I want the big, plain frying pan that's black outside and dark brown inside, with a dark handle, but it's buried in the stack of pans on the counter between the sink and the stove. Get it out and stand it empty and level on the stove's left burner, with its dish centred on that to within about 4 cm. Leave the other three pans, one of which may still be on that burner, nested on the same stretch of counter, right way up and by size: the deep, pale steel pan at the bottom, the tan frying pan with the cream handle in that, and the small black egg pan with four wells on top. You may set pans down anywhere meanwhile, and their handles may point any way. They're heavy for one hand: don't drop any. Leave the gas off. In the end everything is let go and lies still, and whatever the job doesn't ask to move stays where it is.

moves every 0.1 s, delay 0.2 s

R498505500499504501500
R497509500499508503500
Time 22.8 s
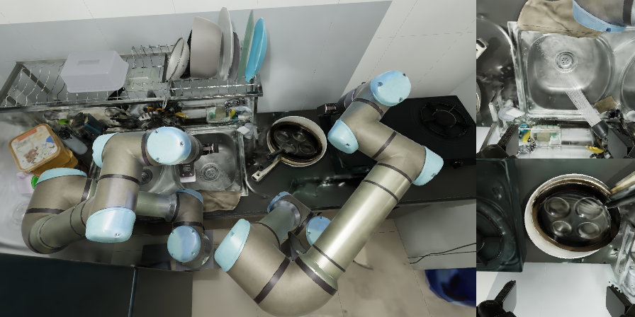C562 R582663383499587549400501495087 L463664346498589546400502493087

R493519500498517505491
R492525500497522507491
R488531500496528508484
R489533500495529509492
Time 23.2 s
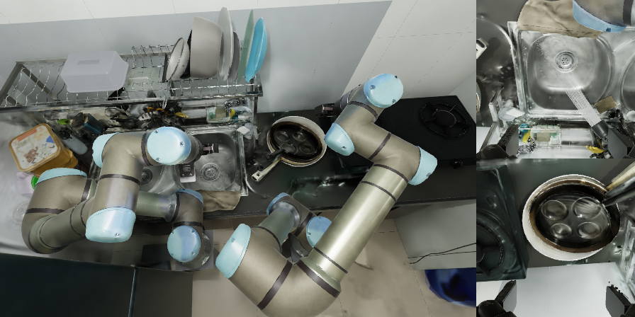C562 R580667383501588547400497509083 L463664346498589546400502493087

R488534500495531510486
R488534500495530510493
R488534500496531510486
R488535500496530509492
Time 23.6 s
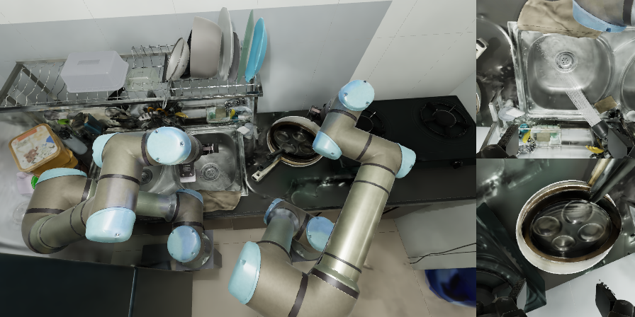C562 R576679383507591541412487545067 L463664346498589546400502493087

R488535500496531509485
R487534500495530509492
R487534499495530510485
R488534499495530510493
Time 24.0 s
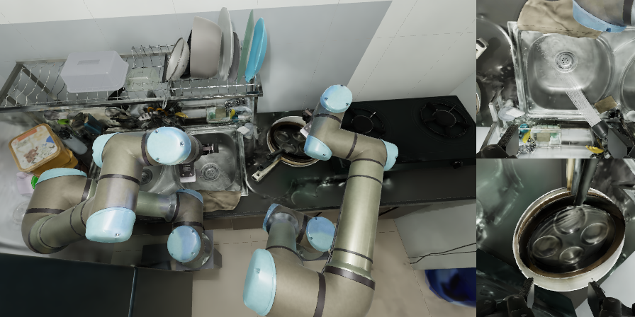C562 R572691383511594532437481576053 L463664346498589546400502493087

R488535499496531509486
R487534500495531509493
R487534500495530509485
R487534500495530510493
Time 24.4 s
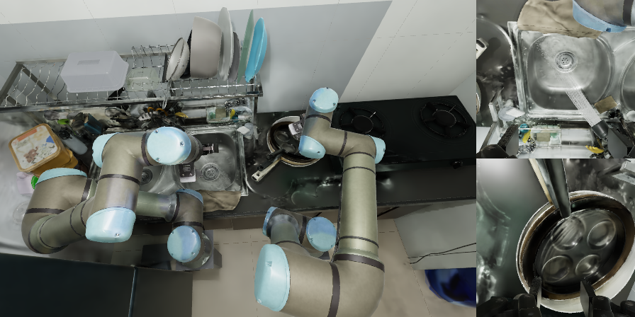C562 R567704383510597523473480594038 L463664346498589546400502493087

R487535500496530509486
R487534500496530509493
R488532500496528509487
R489529500496526509494
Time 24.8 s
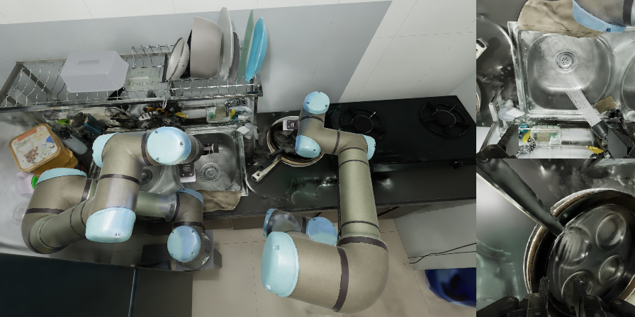C562 R563716383505599515513485598024 L463664346498589546400502493087

R491522500497520506492
R494516500498514504500
R497507500499506502500
R499503500
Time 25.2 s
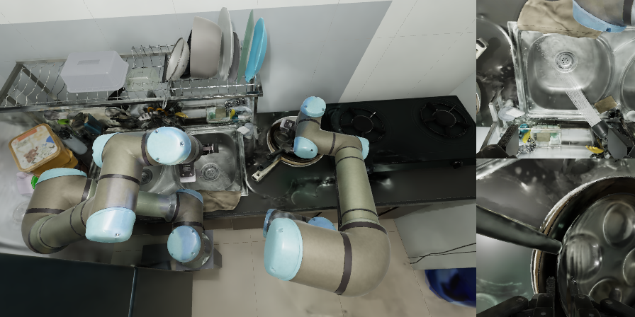C562 R559726383499600510543492590013 L463664346498589546400502493087

hold
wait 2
R500510501
R499521502501499500500
R498530502
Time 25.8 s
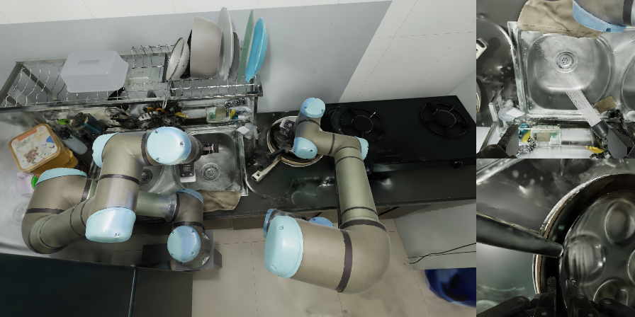C562 R559727383498600509546493588012 L463664346498589546400502493087

R498531502501498500500
R498527502
R498523501
R499515501
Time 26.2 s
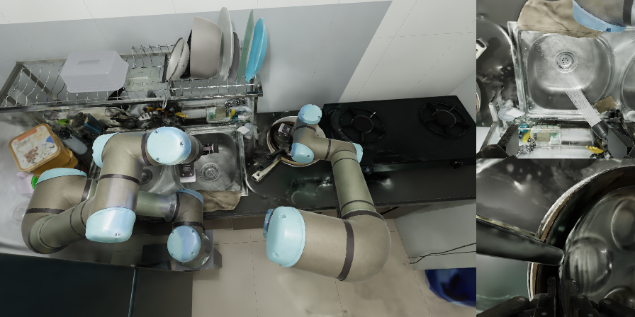C562 R558737384498599510545492589012 L463664346498589546400502493087

R499510500
R499504499
R499502499
R499501499500500500487
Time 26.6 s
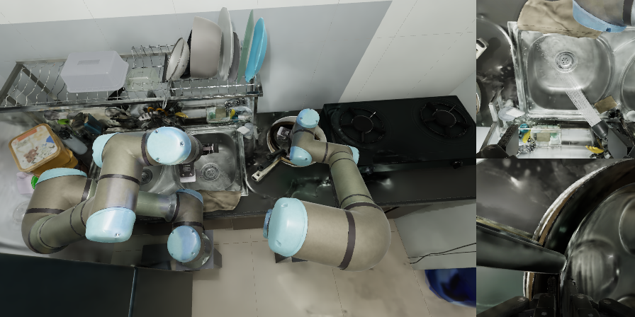C562 R558742384498599510545492589012 L463664346498589546400502493087

R499501499500500500488
R500501499500500500488
R500500499500500500495
R500500499500500500495
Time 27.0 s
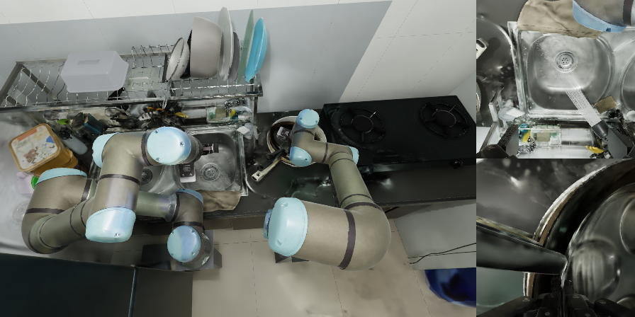C562 R558742384498599511545491589005 L463664346498589546400502493087

R500500499500500500495
R500495500
R500490500
R500478501
R500470502
R500466502
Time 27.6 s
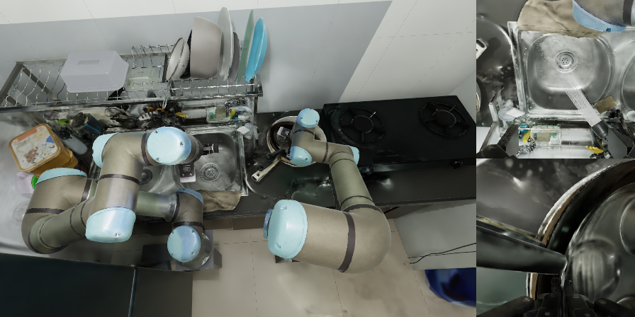C562 R558740384498599510545492589005 L463664346498589546400502493087

R500468502
R500479502
R500490502
hold
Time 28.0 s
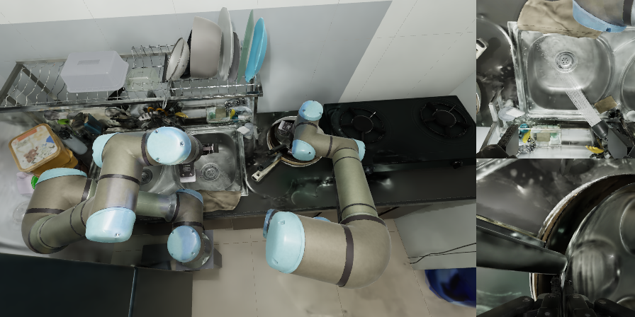C562 R558730384498599510545492589005 L463664346498589546400502493087

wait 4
R501497501504500497495
R502496501507500495495
R508491501514500490495
R513488502518500487495
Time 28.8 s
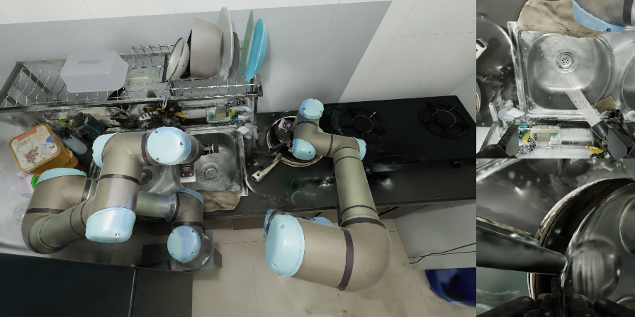C562 R558728384500599513544488589005 L463664346498589546400502493087

R536481504518499487495
R555478506514497490495
R572480508507497495495
R572485507503496498495
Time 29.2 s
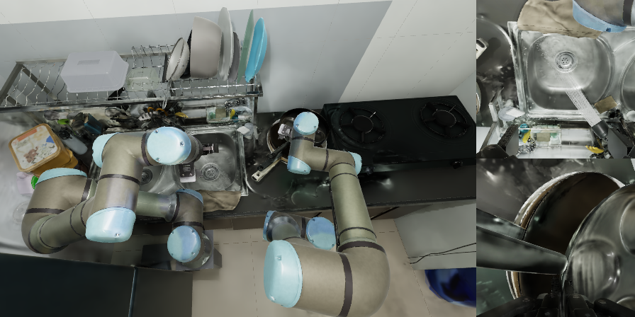C562 R566722386514593533540464584005 L463664346498589546400502493087

R574491507500497500495
R575492507500496500495
R575495508499496500495
R575496508499496500495
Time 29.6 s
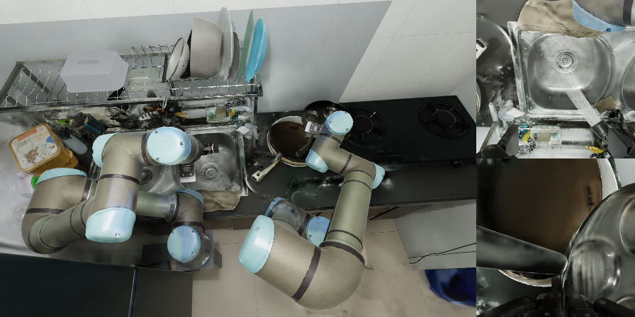C562 R592717388515591538535459584005 L463664346498589546400502493087

R575499508499496500495
R576500508500496501495
R575500508500496501495
R575500508500497501495
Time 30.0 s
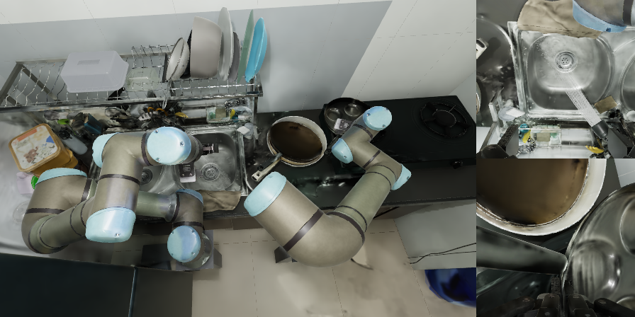C562 R620715390514592538530460586005 L463664346498589546400502493087

R574500508499497500495
R575500507499496500495
R575500507500496500495
R575500507500496501495
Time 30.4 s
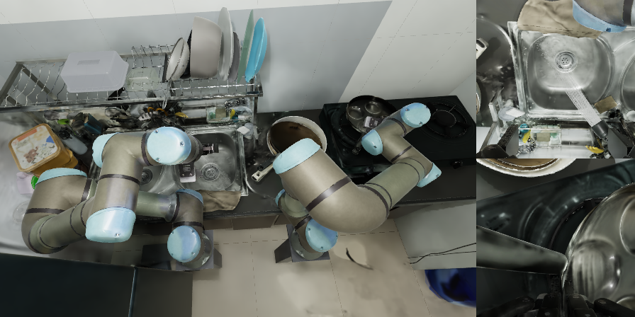C562 R647715393512592538527460588005 L463664346498589546400502493087

R575501508500496501495
R575500508499496501495
R575501507499496500495
R575500507500496500495
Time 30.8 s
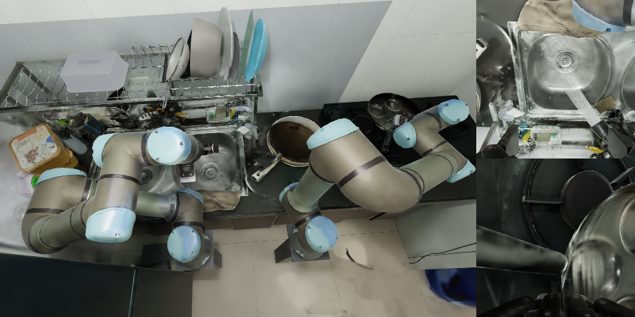C562 R675715395509592538522461589005 L463664346498589546400502493087

R574501507500496501495
R575501508500497501495
R575501508499497501495
R575501507500496500495
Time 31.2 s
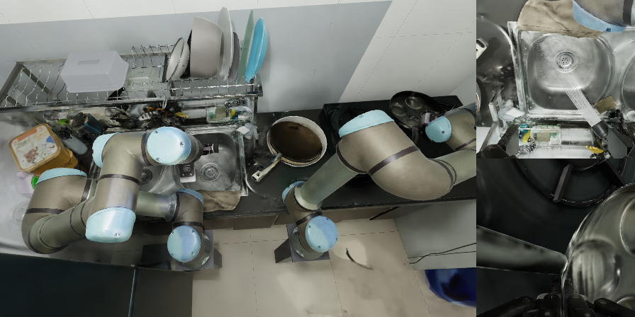C562 R702714398507592538518461590005 L463664346498589546400502493087

R575502507500496501495
R575503507500496501495
R573506507499497501495
R571508506499496500495
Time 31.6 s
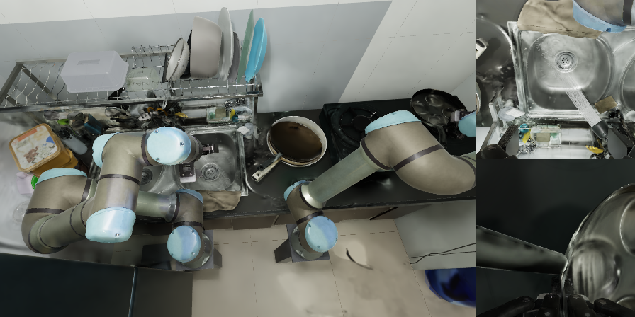C562 R730714400505592538513461591005 L463664346498589546400502493087

R547521504
R526531501
R504530499
R503519499
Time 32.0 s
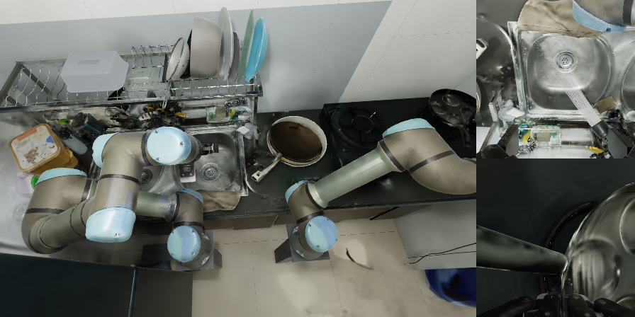C562 R752718402504593538510462592005 L463664346498589546400502493087

R500508499
R500505499
R500503499
R500502499
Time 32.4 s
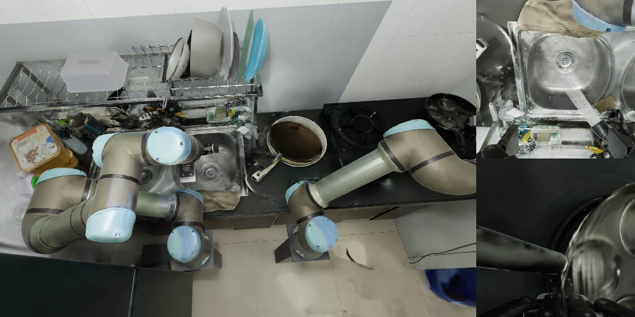C562 R752724402504593537510462592005 L463664346498589546400502493087

hold
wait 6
R500500500500500500514
R500500500500500500509
R500500500500500500509
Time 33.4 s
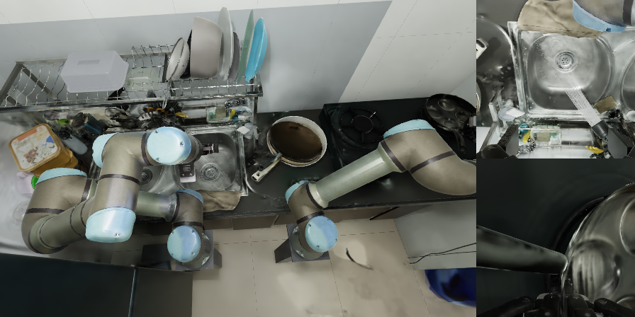C562 R752725402503593537510462592005 L463664346498589546400502493087

hold
R500490496
R500481492
R490463487500501500506
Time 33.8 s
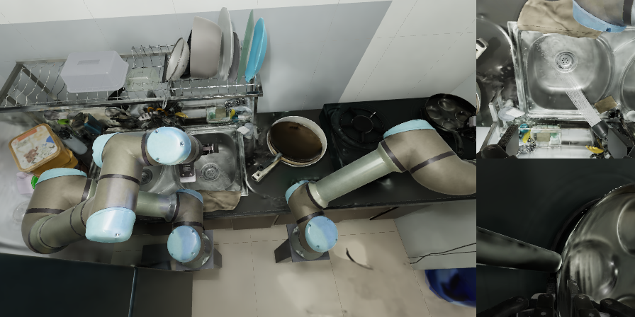C562 R752725402503593538510462592014 L463664346498589546400502493087

R480452486500501500506
R454461487499502501507
R438477489498503501500
R424494491497504501500
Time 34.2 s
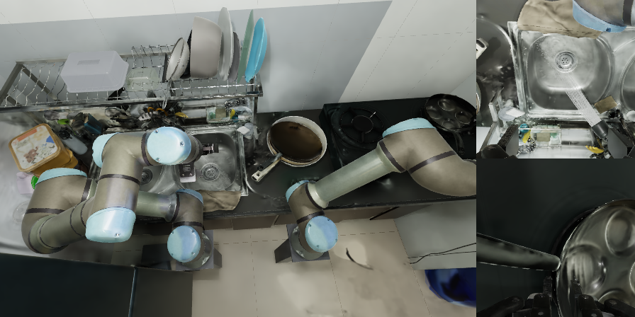C562 R748713398503593537511463592020 L463664346498589546400502493087

R425497492498504501500
R424503493498504501500
R425504492498505501500
R424504492497505501500
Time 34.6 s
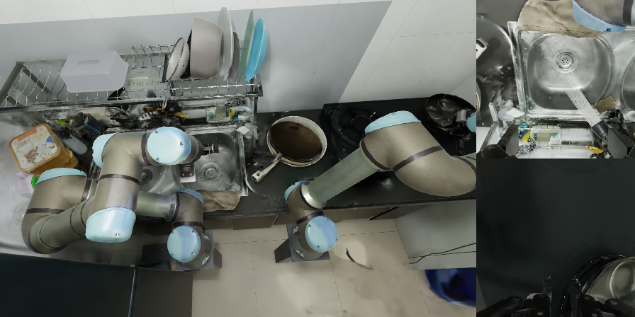C562 R722710394503594534516466592021 L463664346498589546400502493087

R425504492497504501500
R425505492498504501500
R425506492498504501500
R425506492498504501500
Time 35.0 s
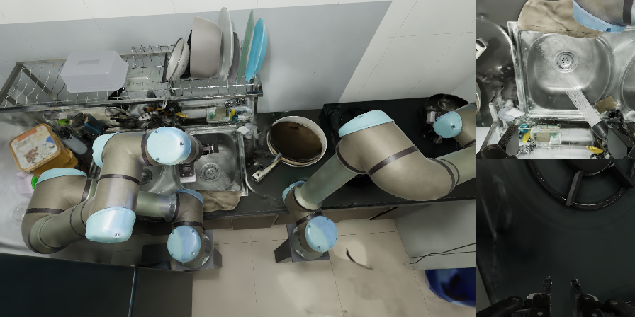C562 R694712392503595531522469592021 L463664346498589546400502493087

R424506492497504501500
R425506492498504501500
R425506492498504501500
R425506492498504501500
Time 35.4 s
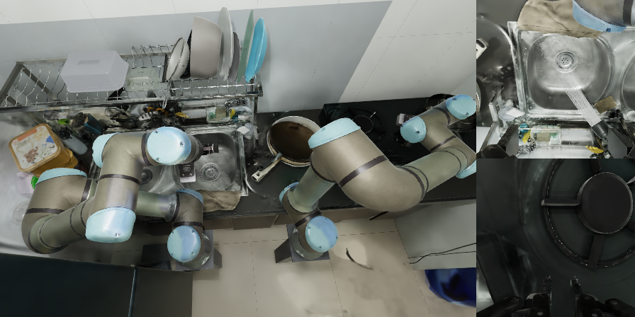C562 R667715389503596528527472592021 L463664346498589546400502493087

R425506491497504501500
R425506491497504501500
R425506491498504501500
R424507491498505501500
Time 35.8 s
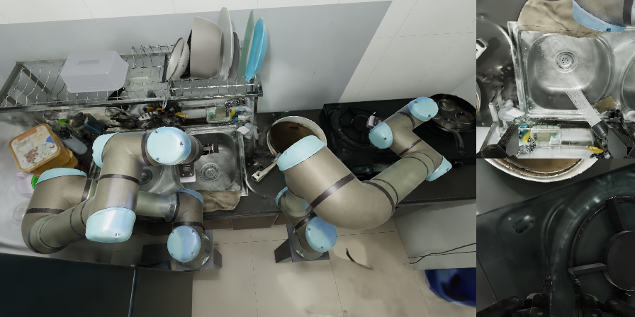C562 R643717387503597526532475591021 L463664346498589546400502493087

R424507491498505501500
R425507492497504501500
R424507491497504502500
R425507491498504502500
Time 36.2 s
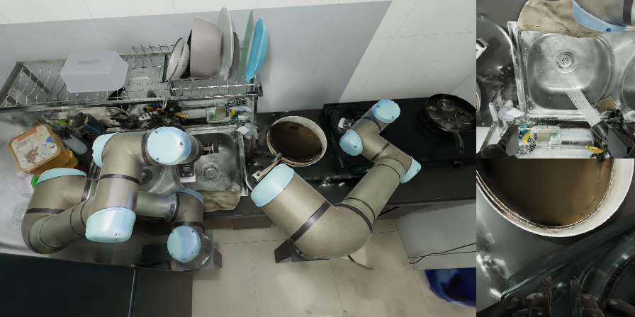C562 R612720384503597522538478590021 L463664346498589546400502493087

R424507491498504502500
R425507491498504501500
R425507491497504501500
R430506491498504501500
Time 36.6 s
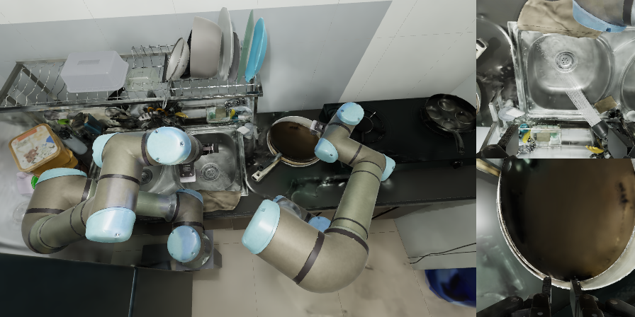C562 R585722381502598519543482588021 L463664346498589546400502493087

R436505492498503501500
R453505494499503501500
R466504496
R485501499
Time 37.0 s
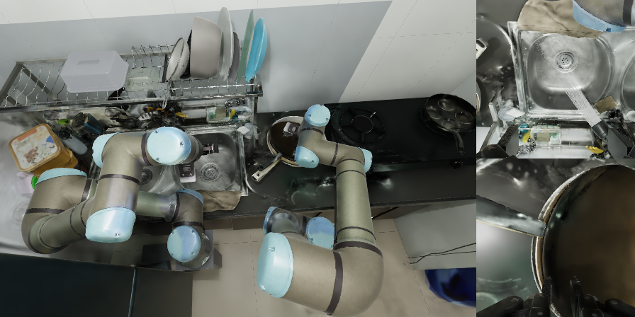C562 R560724379501599516548485587021 L463664346498589546400502493087

R493500499
hold
hold
R500510502
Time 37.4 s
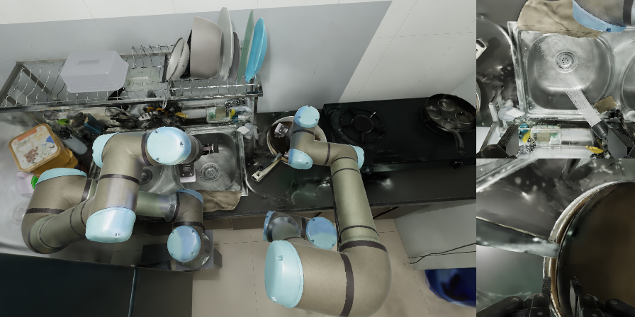C562 R554725378501599516549485586021 L463664346498589546400502493087

R500519503499500499500
R500529504
R499529504
R499527504
R499522503
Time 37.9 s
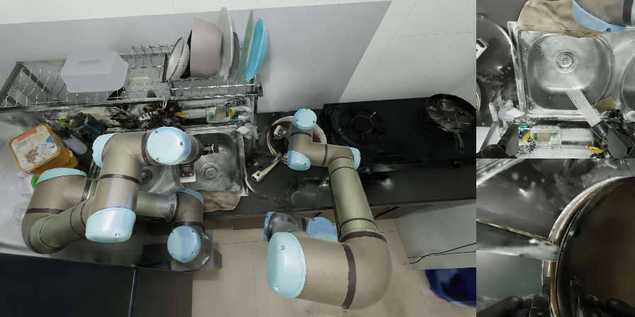C562 R554732379502599515549486586021 L463664346498589546400502493087

R500514502
R500509501
R500503501
hold
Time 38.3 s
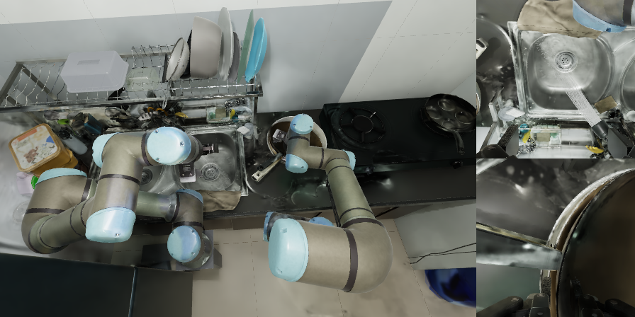C562 R554739381502599515549486586021 L463664346498589546400502493087

R500500500500499500478
R500500500500499500478
R500500500500499500479
R500500500501500500492
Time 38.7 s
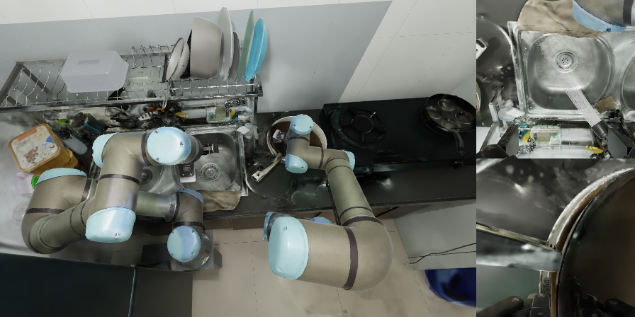C562 R554740381502599515548486586014 L463664346498589546400502493087

R500500500501500500492
R500500500500500500492
R500495500
R500490500
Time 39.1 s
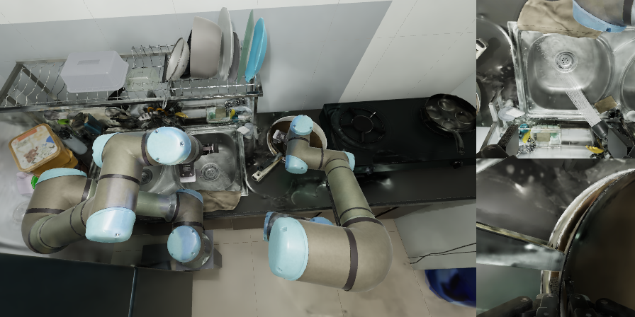C562 R554740381502599516548485586007 L463664346498589546400502493087

R500478500
R500470501
R500466501
R500469501
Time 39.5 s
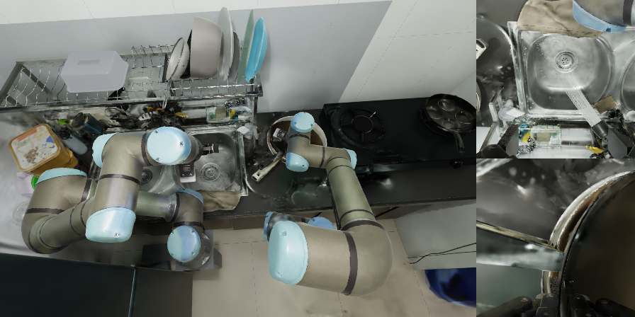C562 R554735380501599515548486587008 L463664346498589546400502493087

R500481501
R500491501
hold
hold
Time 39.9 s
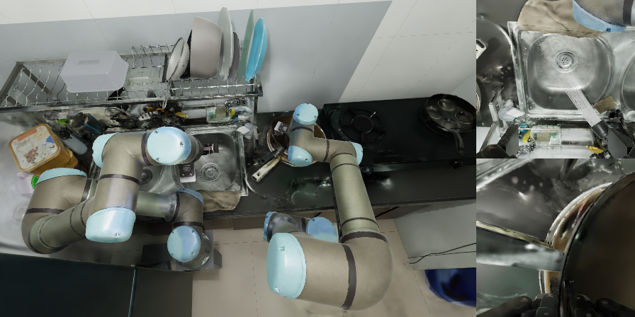C562 R554726381502599515548486587008 L463664346498589546400502493087

R501497501504500497492
R501494501507500495492
R508488502513498490492
R515483503517497488492
R536476505517493488492
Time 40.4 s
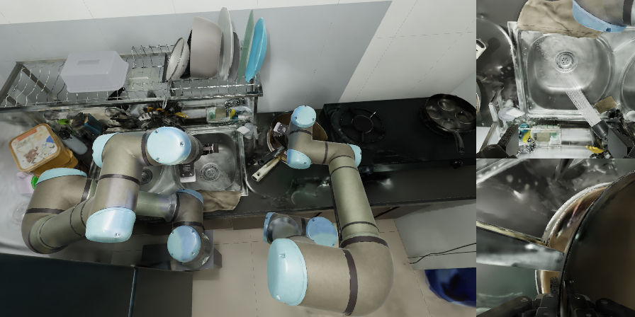C562 R554725381505598519548481586008 L463664346498589546400502493087

R552473507514490490492
R566475508508487494492
R567480508504487498492
R569485508501486500492
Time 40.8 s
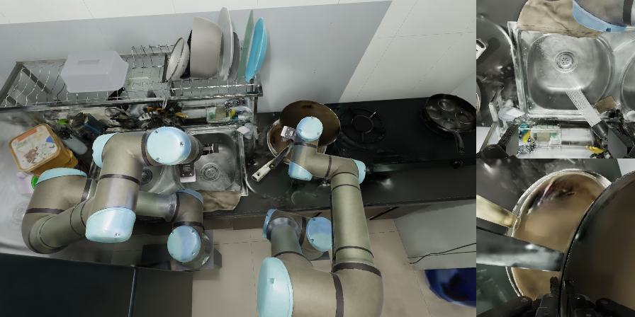C562 R568716383516591539535458584008 L463664346498589546400502493087

R569486509501486500492
R570490509500486499492
R570492509500486500492
R570495509500486500492
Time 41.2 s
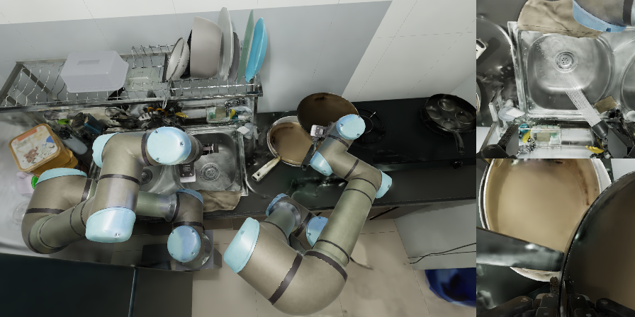C562 R593711385510590543519456587008 L463664346498589546400502493087

R570496509501486500492
R570498509500486500492
R570499509500486500492
R570501508500486500492
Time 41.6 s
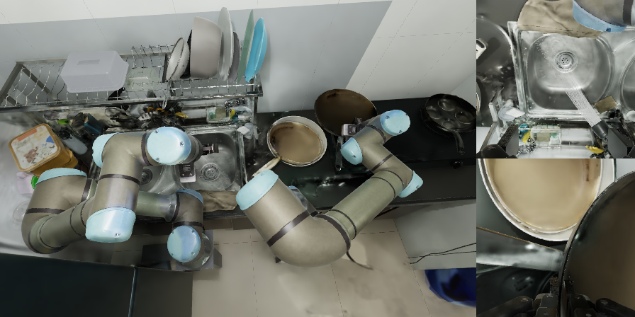C562 R619709388502590544504456590008 L463664346498589546400502493087

R570503508501486500492
R566510508500487500492
R562516508500488500492
R539525505500492500492
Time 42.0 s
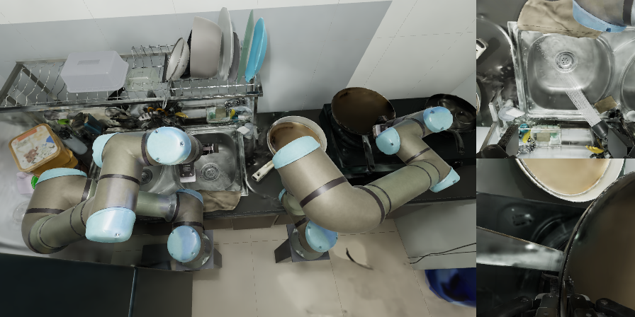C562 R644709390494590544488456589008 L463664346498589546400502493087

R521530502501496500492
R504525501
R502516500
R500506501
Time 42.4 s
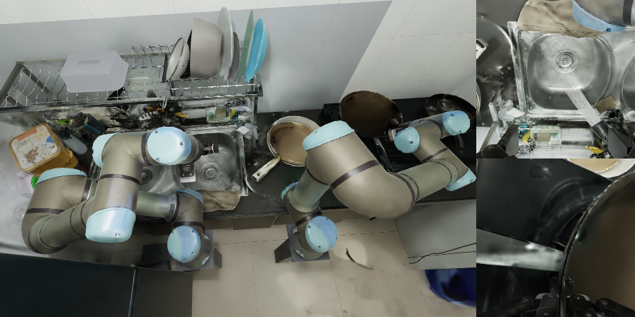C562 R658718392490590543480456587008 L463664346498589546400502493087

R499503500
hold
hold
hold
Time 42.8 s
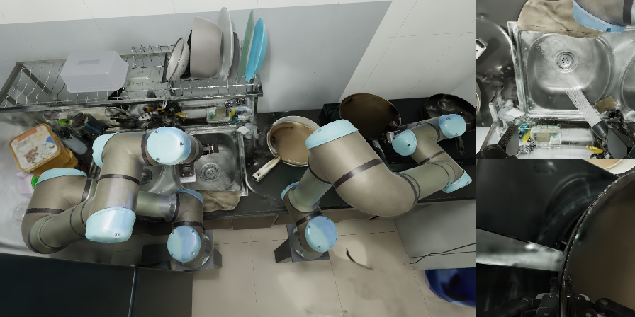C562 R658721392490590543480455587008 L463664346498589546400502493087

R499500500500500500514
R500500500500500500509
R500500500500500500509
hold
R501491496
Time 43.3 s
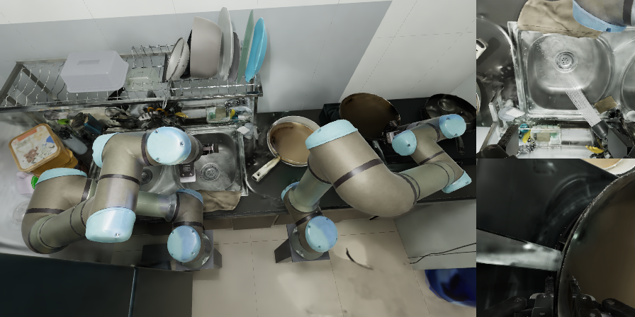C562 R658721392490589543480455587017 L463664346498589546400502493087

R502482491
R519471489499501500500
R534469490499503500500
R557477497499505500500
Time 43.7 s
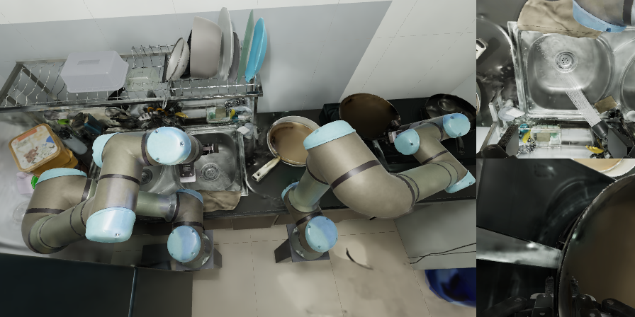C562 R659717390490590543480455587016 L463664346498589546400502493087

R567489504499507500500
R576496509498507500500
R575497509498508500500
R576497508498508500500
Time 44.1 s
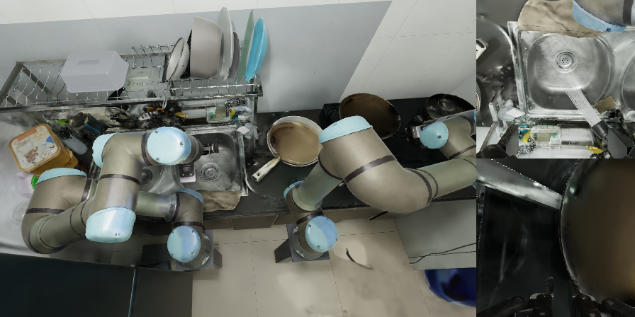C562 R675709389492590543484456589016 L463664346498589546400502493087

R575497509499508500500
R576497509499507500500
R575498509498507501500
R576499508498508501500
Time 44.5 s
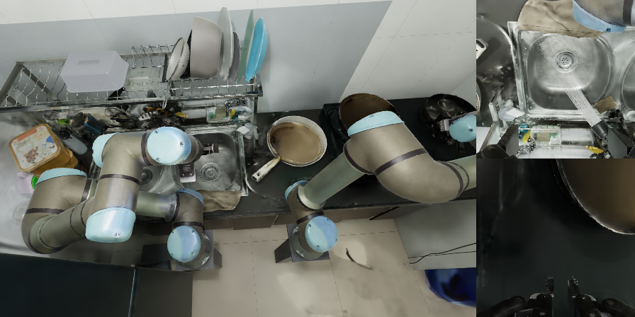C562 R706708392497591542494458591016 L463664346498589546400502493087

R576500509498508500500
R572505508499507500500
R567509508498507500500
R550514505499505501500
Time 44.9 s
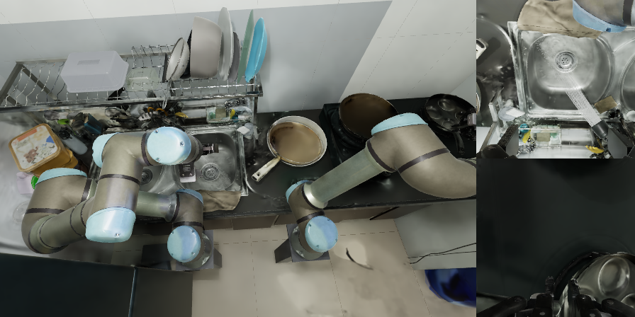C562 R734707395501592540503460592016 L463664346498589546400502493087

R537514504499504500500
R517510501
R507505500
hold
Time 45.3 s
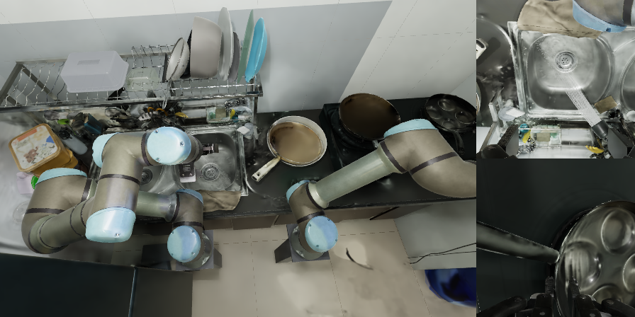C562 R751711397503592539508461592016 L463664346498589546400502493087

hold
hold
hold
R500510502500501501500
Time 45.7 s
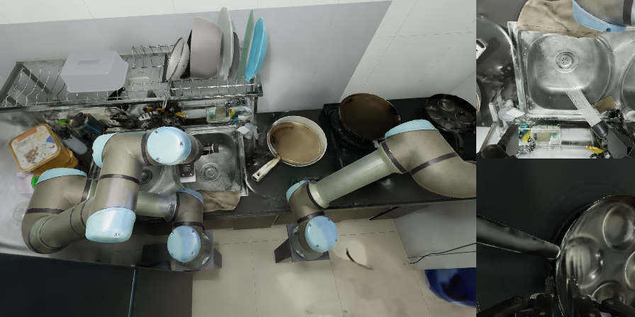C562 R752712397503592539509461592016 L463664346498589546400502493087

R500519506
R500528509500502501500
R499530512
R499526510
R499522509
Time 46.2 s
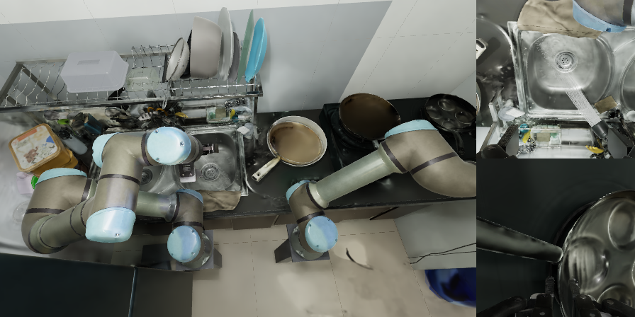C562 R752718399503592539510461592016 L463664346498589546400502493087

R499515506
R499511505
R499506503
R499504502
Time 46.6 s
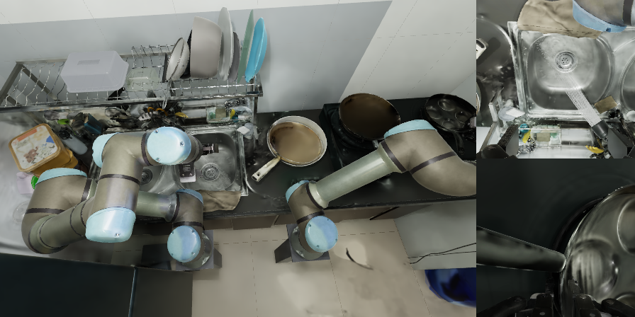C562 R752724401503592539511461591016 L463664346498589546400502493087

R499503501500500500483
R499503501500500500483
R500502501500500500484
R500500500500500500495
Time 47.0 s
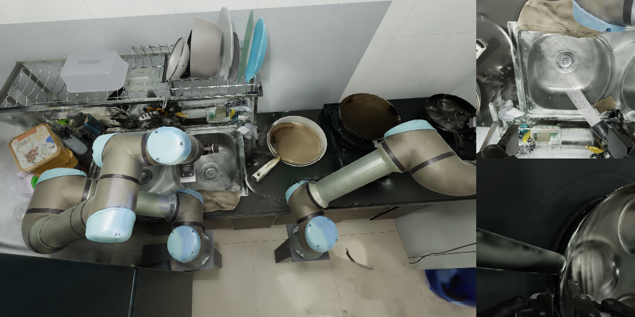C562 R752725402503592539511461591010 L463664346498589546400502493087

R500500500500500500495
R500500500500500500495
R500495500
R500490500
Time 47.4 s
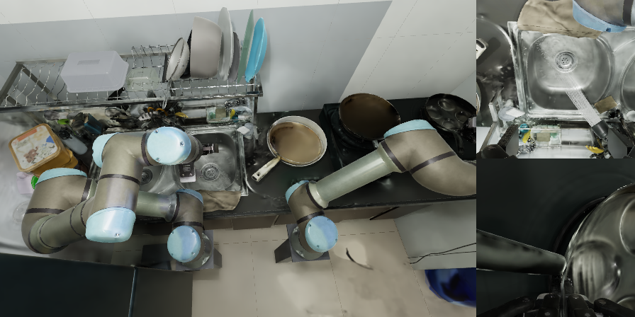C562 R752726402503592539511461591005 L463664346498589546400502493087

R500478500
R501469500
R501463501
R501465501
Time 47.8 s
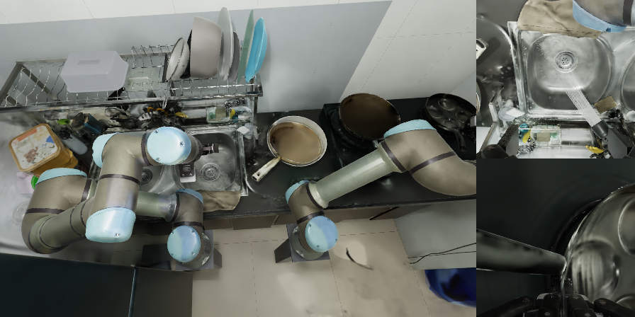C562 R752722401502592538511462592005 L463664346498589546400502493087

R501477500
R501487500
R501495500
R501495500
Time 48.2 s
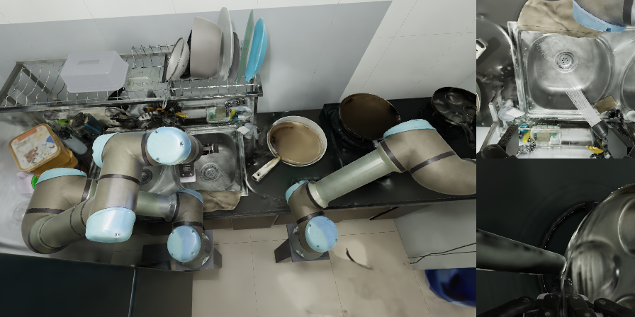C562 R752713402503592538511462592005 L463664346498589546400502493087

R501496500
R501496500
R501497500
R501497500
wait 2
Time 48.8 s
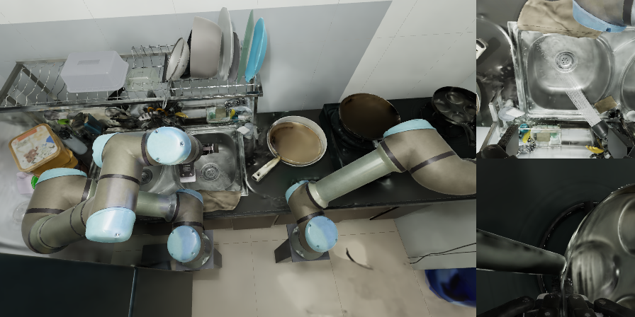C562 R752712402503592539511461592005 L463664346498589546400502493087

hold
hold
R490498498
R479495497
R459490495499501501495
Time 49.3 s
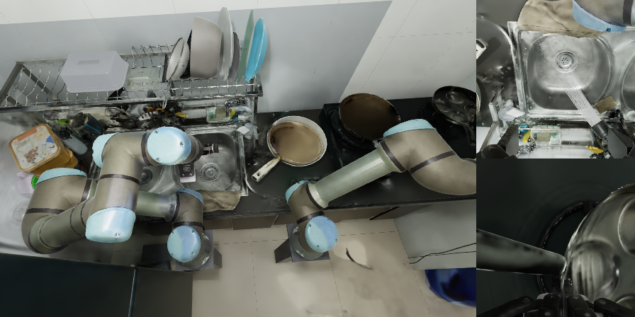C562 R752712402503592539511461592005 L463664346498589546400502493087

R446486495
R432483493
R428482493499501501495
R425483492
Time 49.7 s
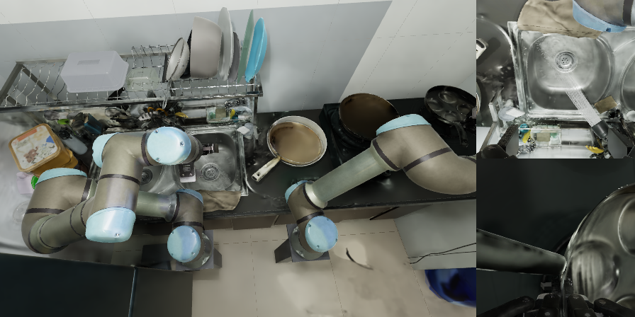C562 R737708400503592538512462592005 L463664346498589546400502493087

R426484492498501501495
R426485492498501501495
R426486492
R425489492498501501495
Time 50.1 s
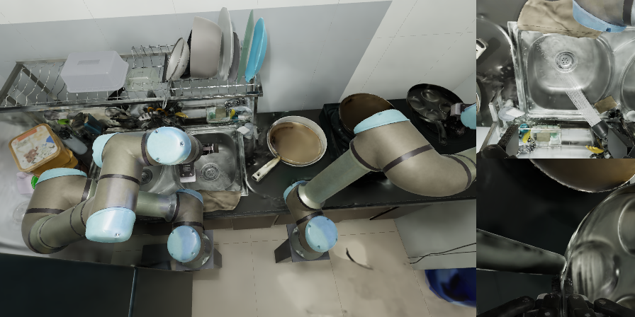C562 R710701397502593537514463592005 L463664346498589546400502493087

R425490491498501502495
R424492492497501502495
R424493491497501502495
R424495492497501502495
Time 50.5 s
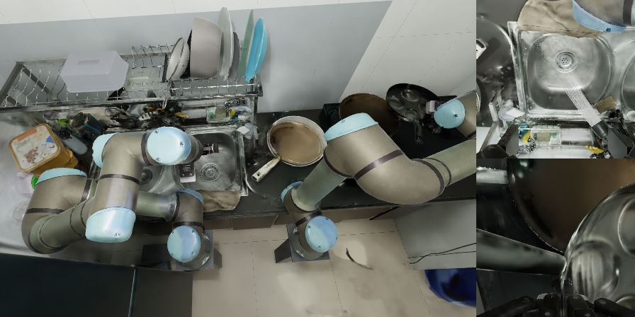C562 R683696395501594534515466593005 L463664346498589546400502493087

R424495491498501502495
R424496491498501502495
R424496491497501501495
R424497491497501502495
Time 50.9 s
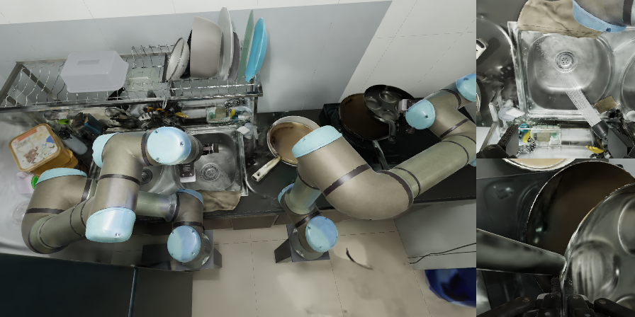C562 R656693392500595532517469593005 L463664346498589546400502493087

R423497491497501502495
R424498491498501502495
R424498491497501502495
R424502491497501502495
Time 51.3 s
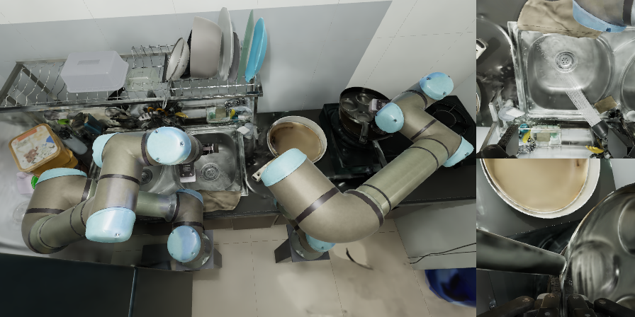C562 R628692389498596529519472594005 L463664346498589546400502493087

R424506491497501502495
R426515491498502501495
R427521491498501502495
R433534492498501501495
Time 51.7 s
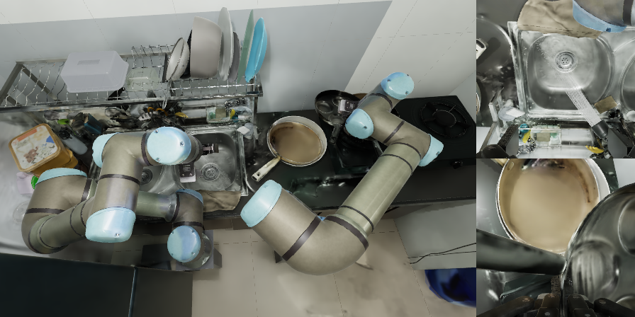C562 R600692387496596526521475595005 L463664346498589546400502493087

R439543492497501502495
R450556493
R456562494
R469566496
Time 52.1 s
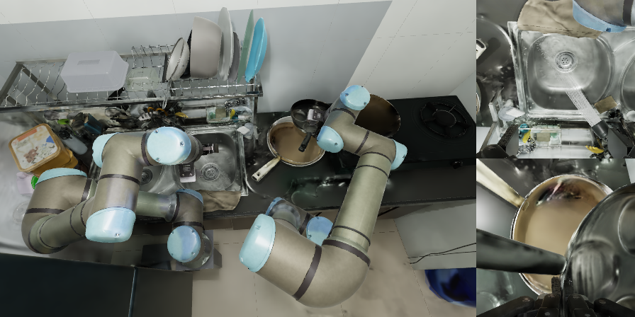C562 R576705384495597524523478595005 L463664346498589546400502493087

R476566497499500500495
R489553498
R494541499
R500520500
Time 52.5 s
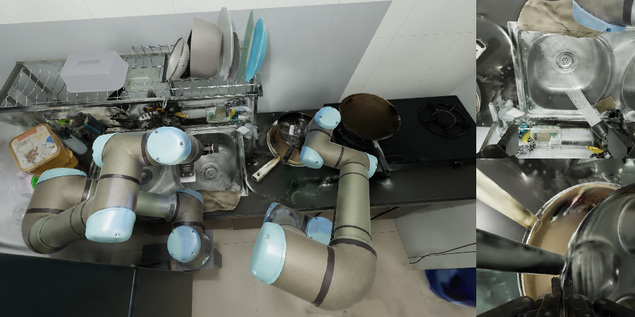C562 R565727383495597523524479595005 L463664346498589546400502493087

R500510499
hold
hold
R500502499
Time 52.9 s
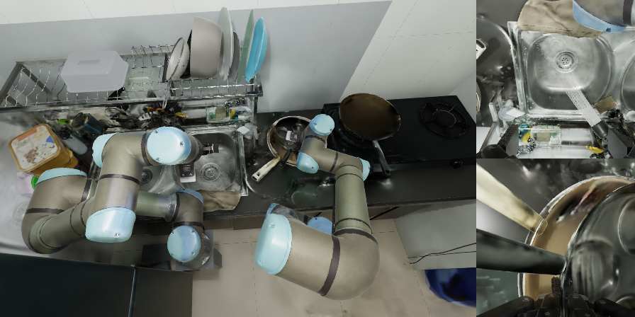C562 R564734383495597523524479595005 L463664346498589546400502493087

R500502499
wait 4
R499509501
R498518501
R498526501499501500495
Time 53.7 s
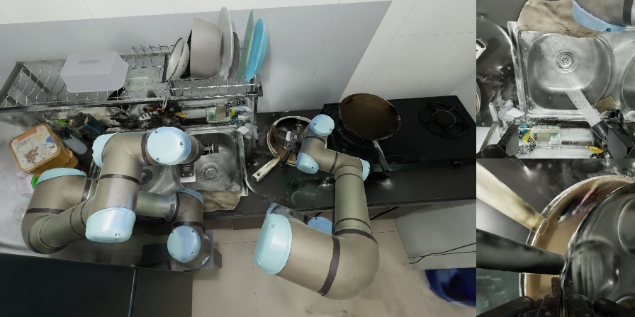C562 R564735383495597523524479595005 L463664346498589546400502493087

R498526501
R499524501
R499521500
R500513500
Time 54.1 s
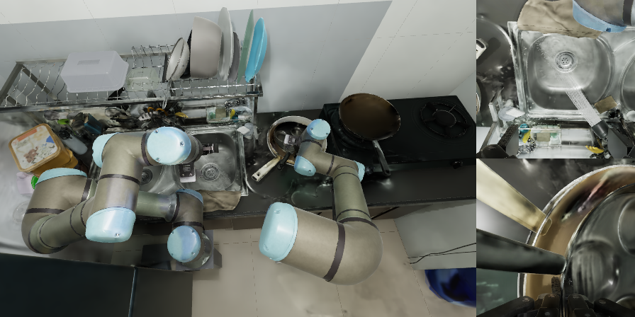C562 R564744383495597522525480595005 L463664346498589546400502493087

R500508500
R500502500
hold
hold
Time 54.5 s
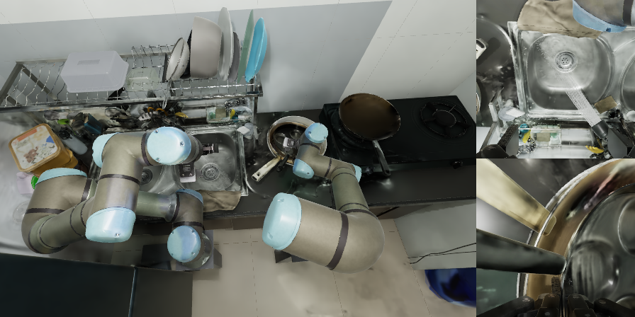C562 R564748383495597522525480595005 L463664346498589546400502493087

hold
R500500500500500500514
R500500500500500500509
R500500500500500500509
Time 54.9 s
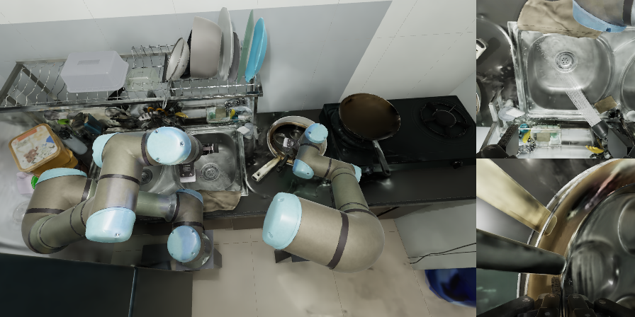C562 R564748383495597522525480595005 L463664346498589546400502493087

hold
R500492498
R501483496
R502465493
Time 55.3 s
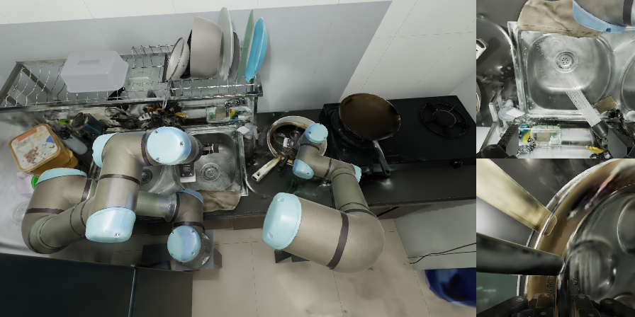C562 R564748383495597522525480595014 L463664346498589546400502493087

R503455491
R504442487501500500514
R505438485501500500514
R505436482501500500540
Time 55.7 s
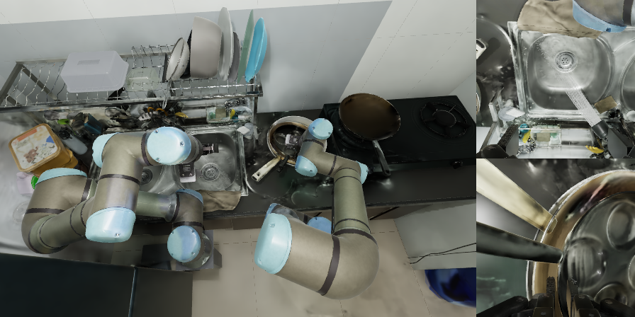C562 R564736380495597522524480595014 L463664346498589546400502493087

R504440481500500500540
R503453484500500500540
R503464488500500500540
R502482494500500500532
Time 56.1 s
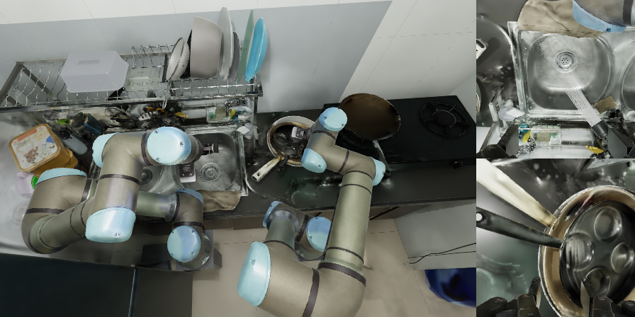C562 R566714374495597522524479595049 L463664346498589546400502493087

R501492497500500500519
R500500500500500500506
hold
hold
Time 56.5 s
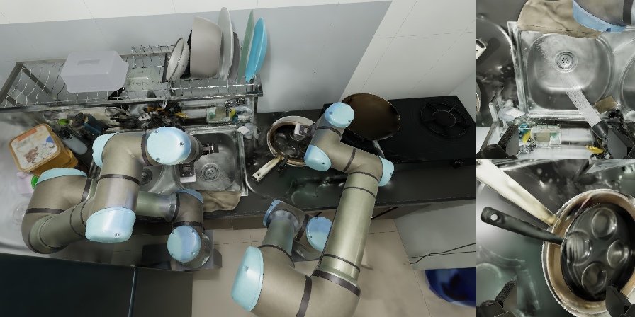C562 R566707371495597522524479595087 L463664346498589546400502493087

hold
hold
hold
hold
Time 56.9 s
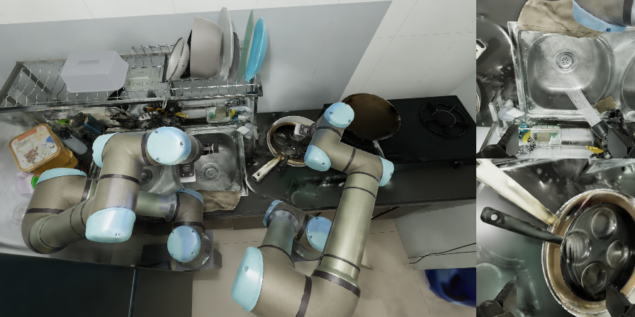C562 R566707371495597523524479595087 L463664346498589546400502493087

hold
hold
hold
hold
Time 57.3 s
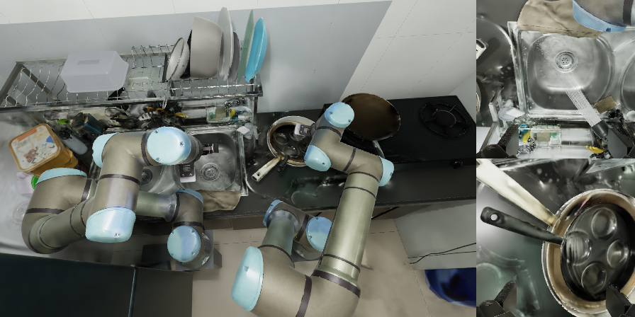C562 R566707371495597522524479595087 L463664346498589546400502493087

hold
hold
hold
hold
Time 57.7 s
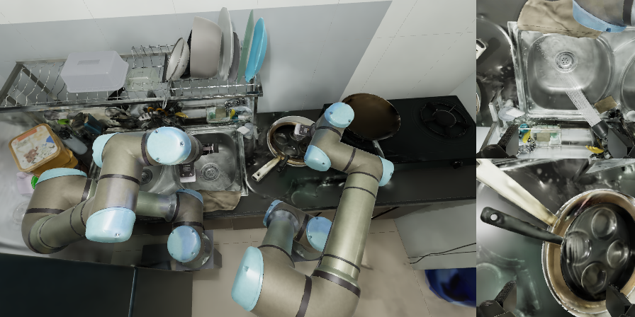C562 R566707371495597522524479595087 L463664346498589546400502493087

done
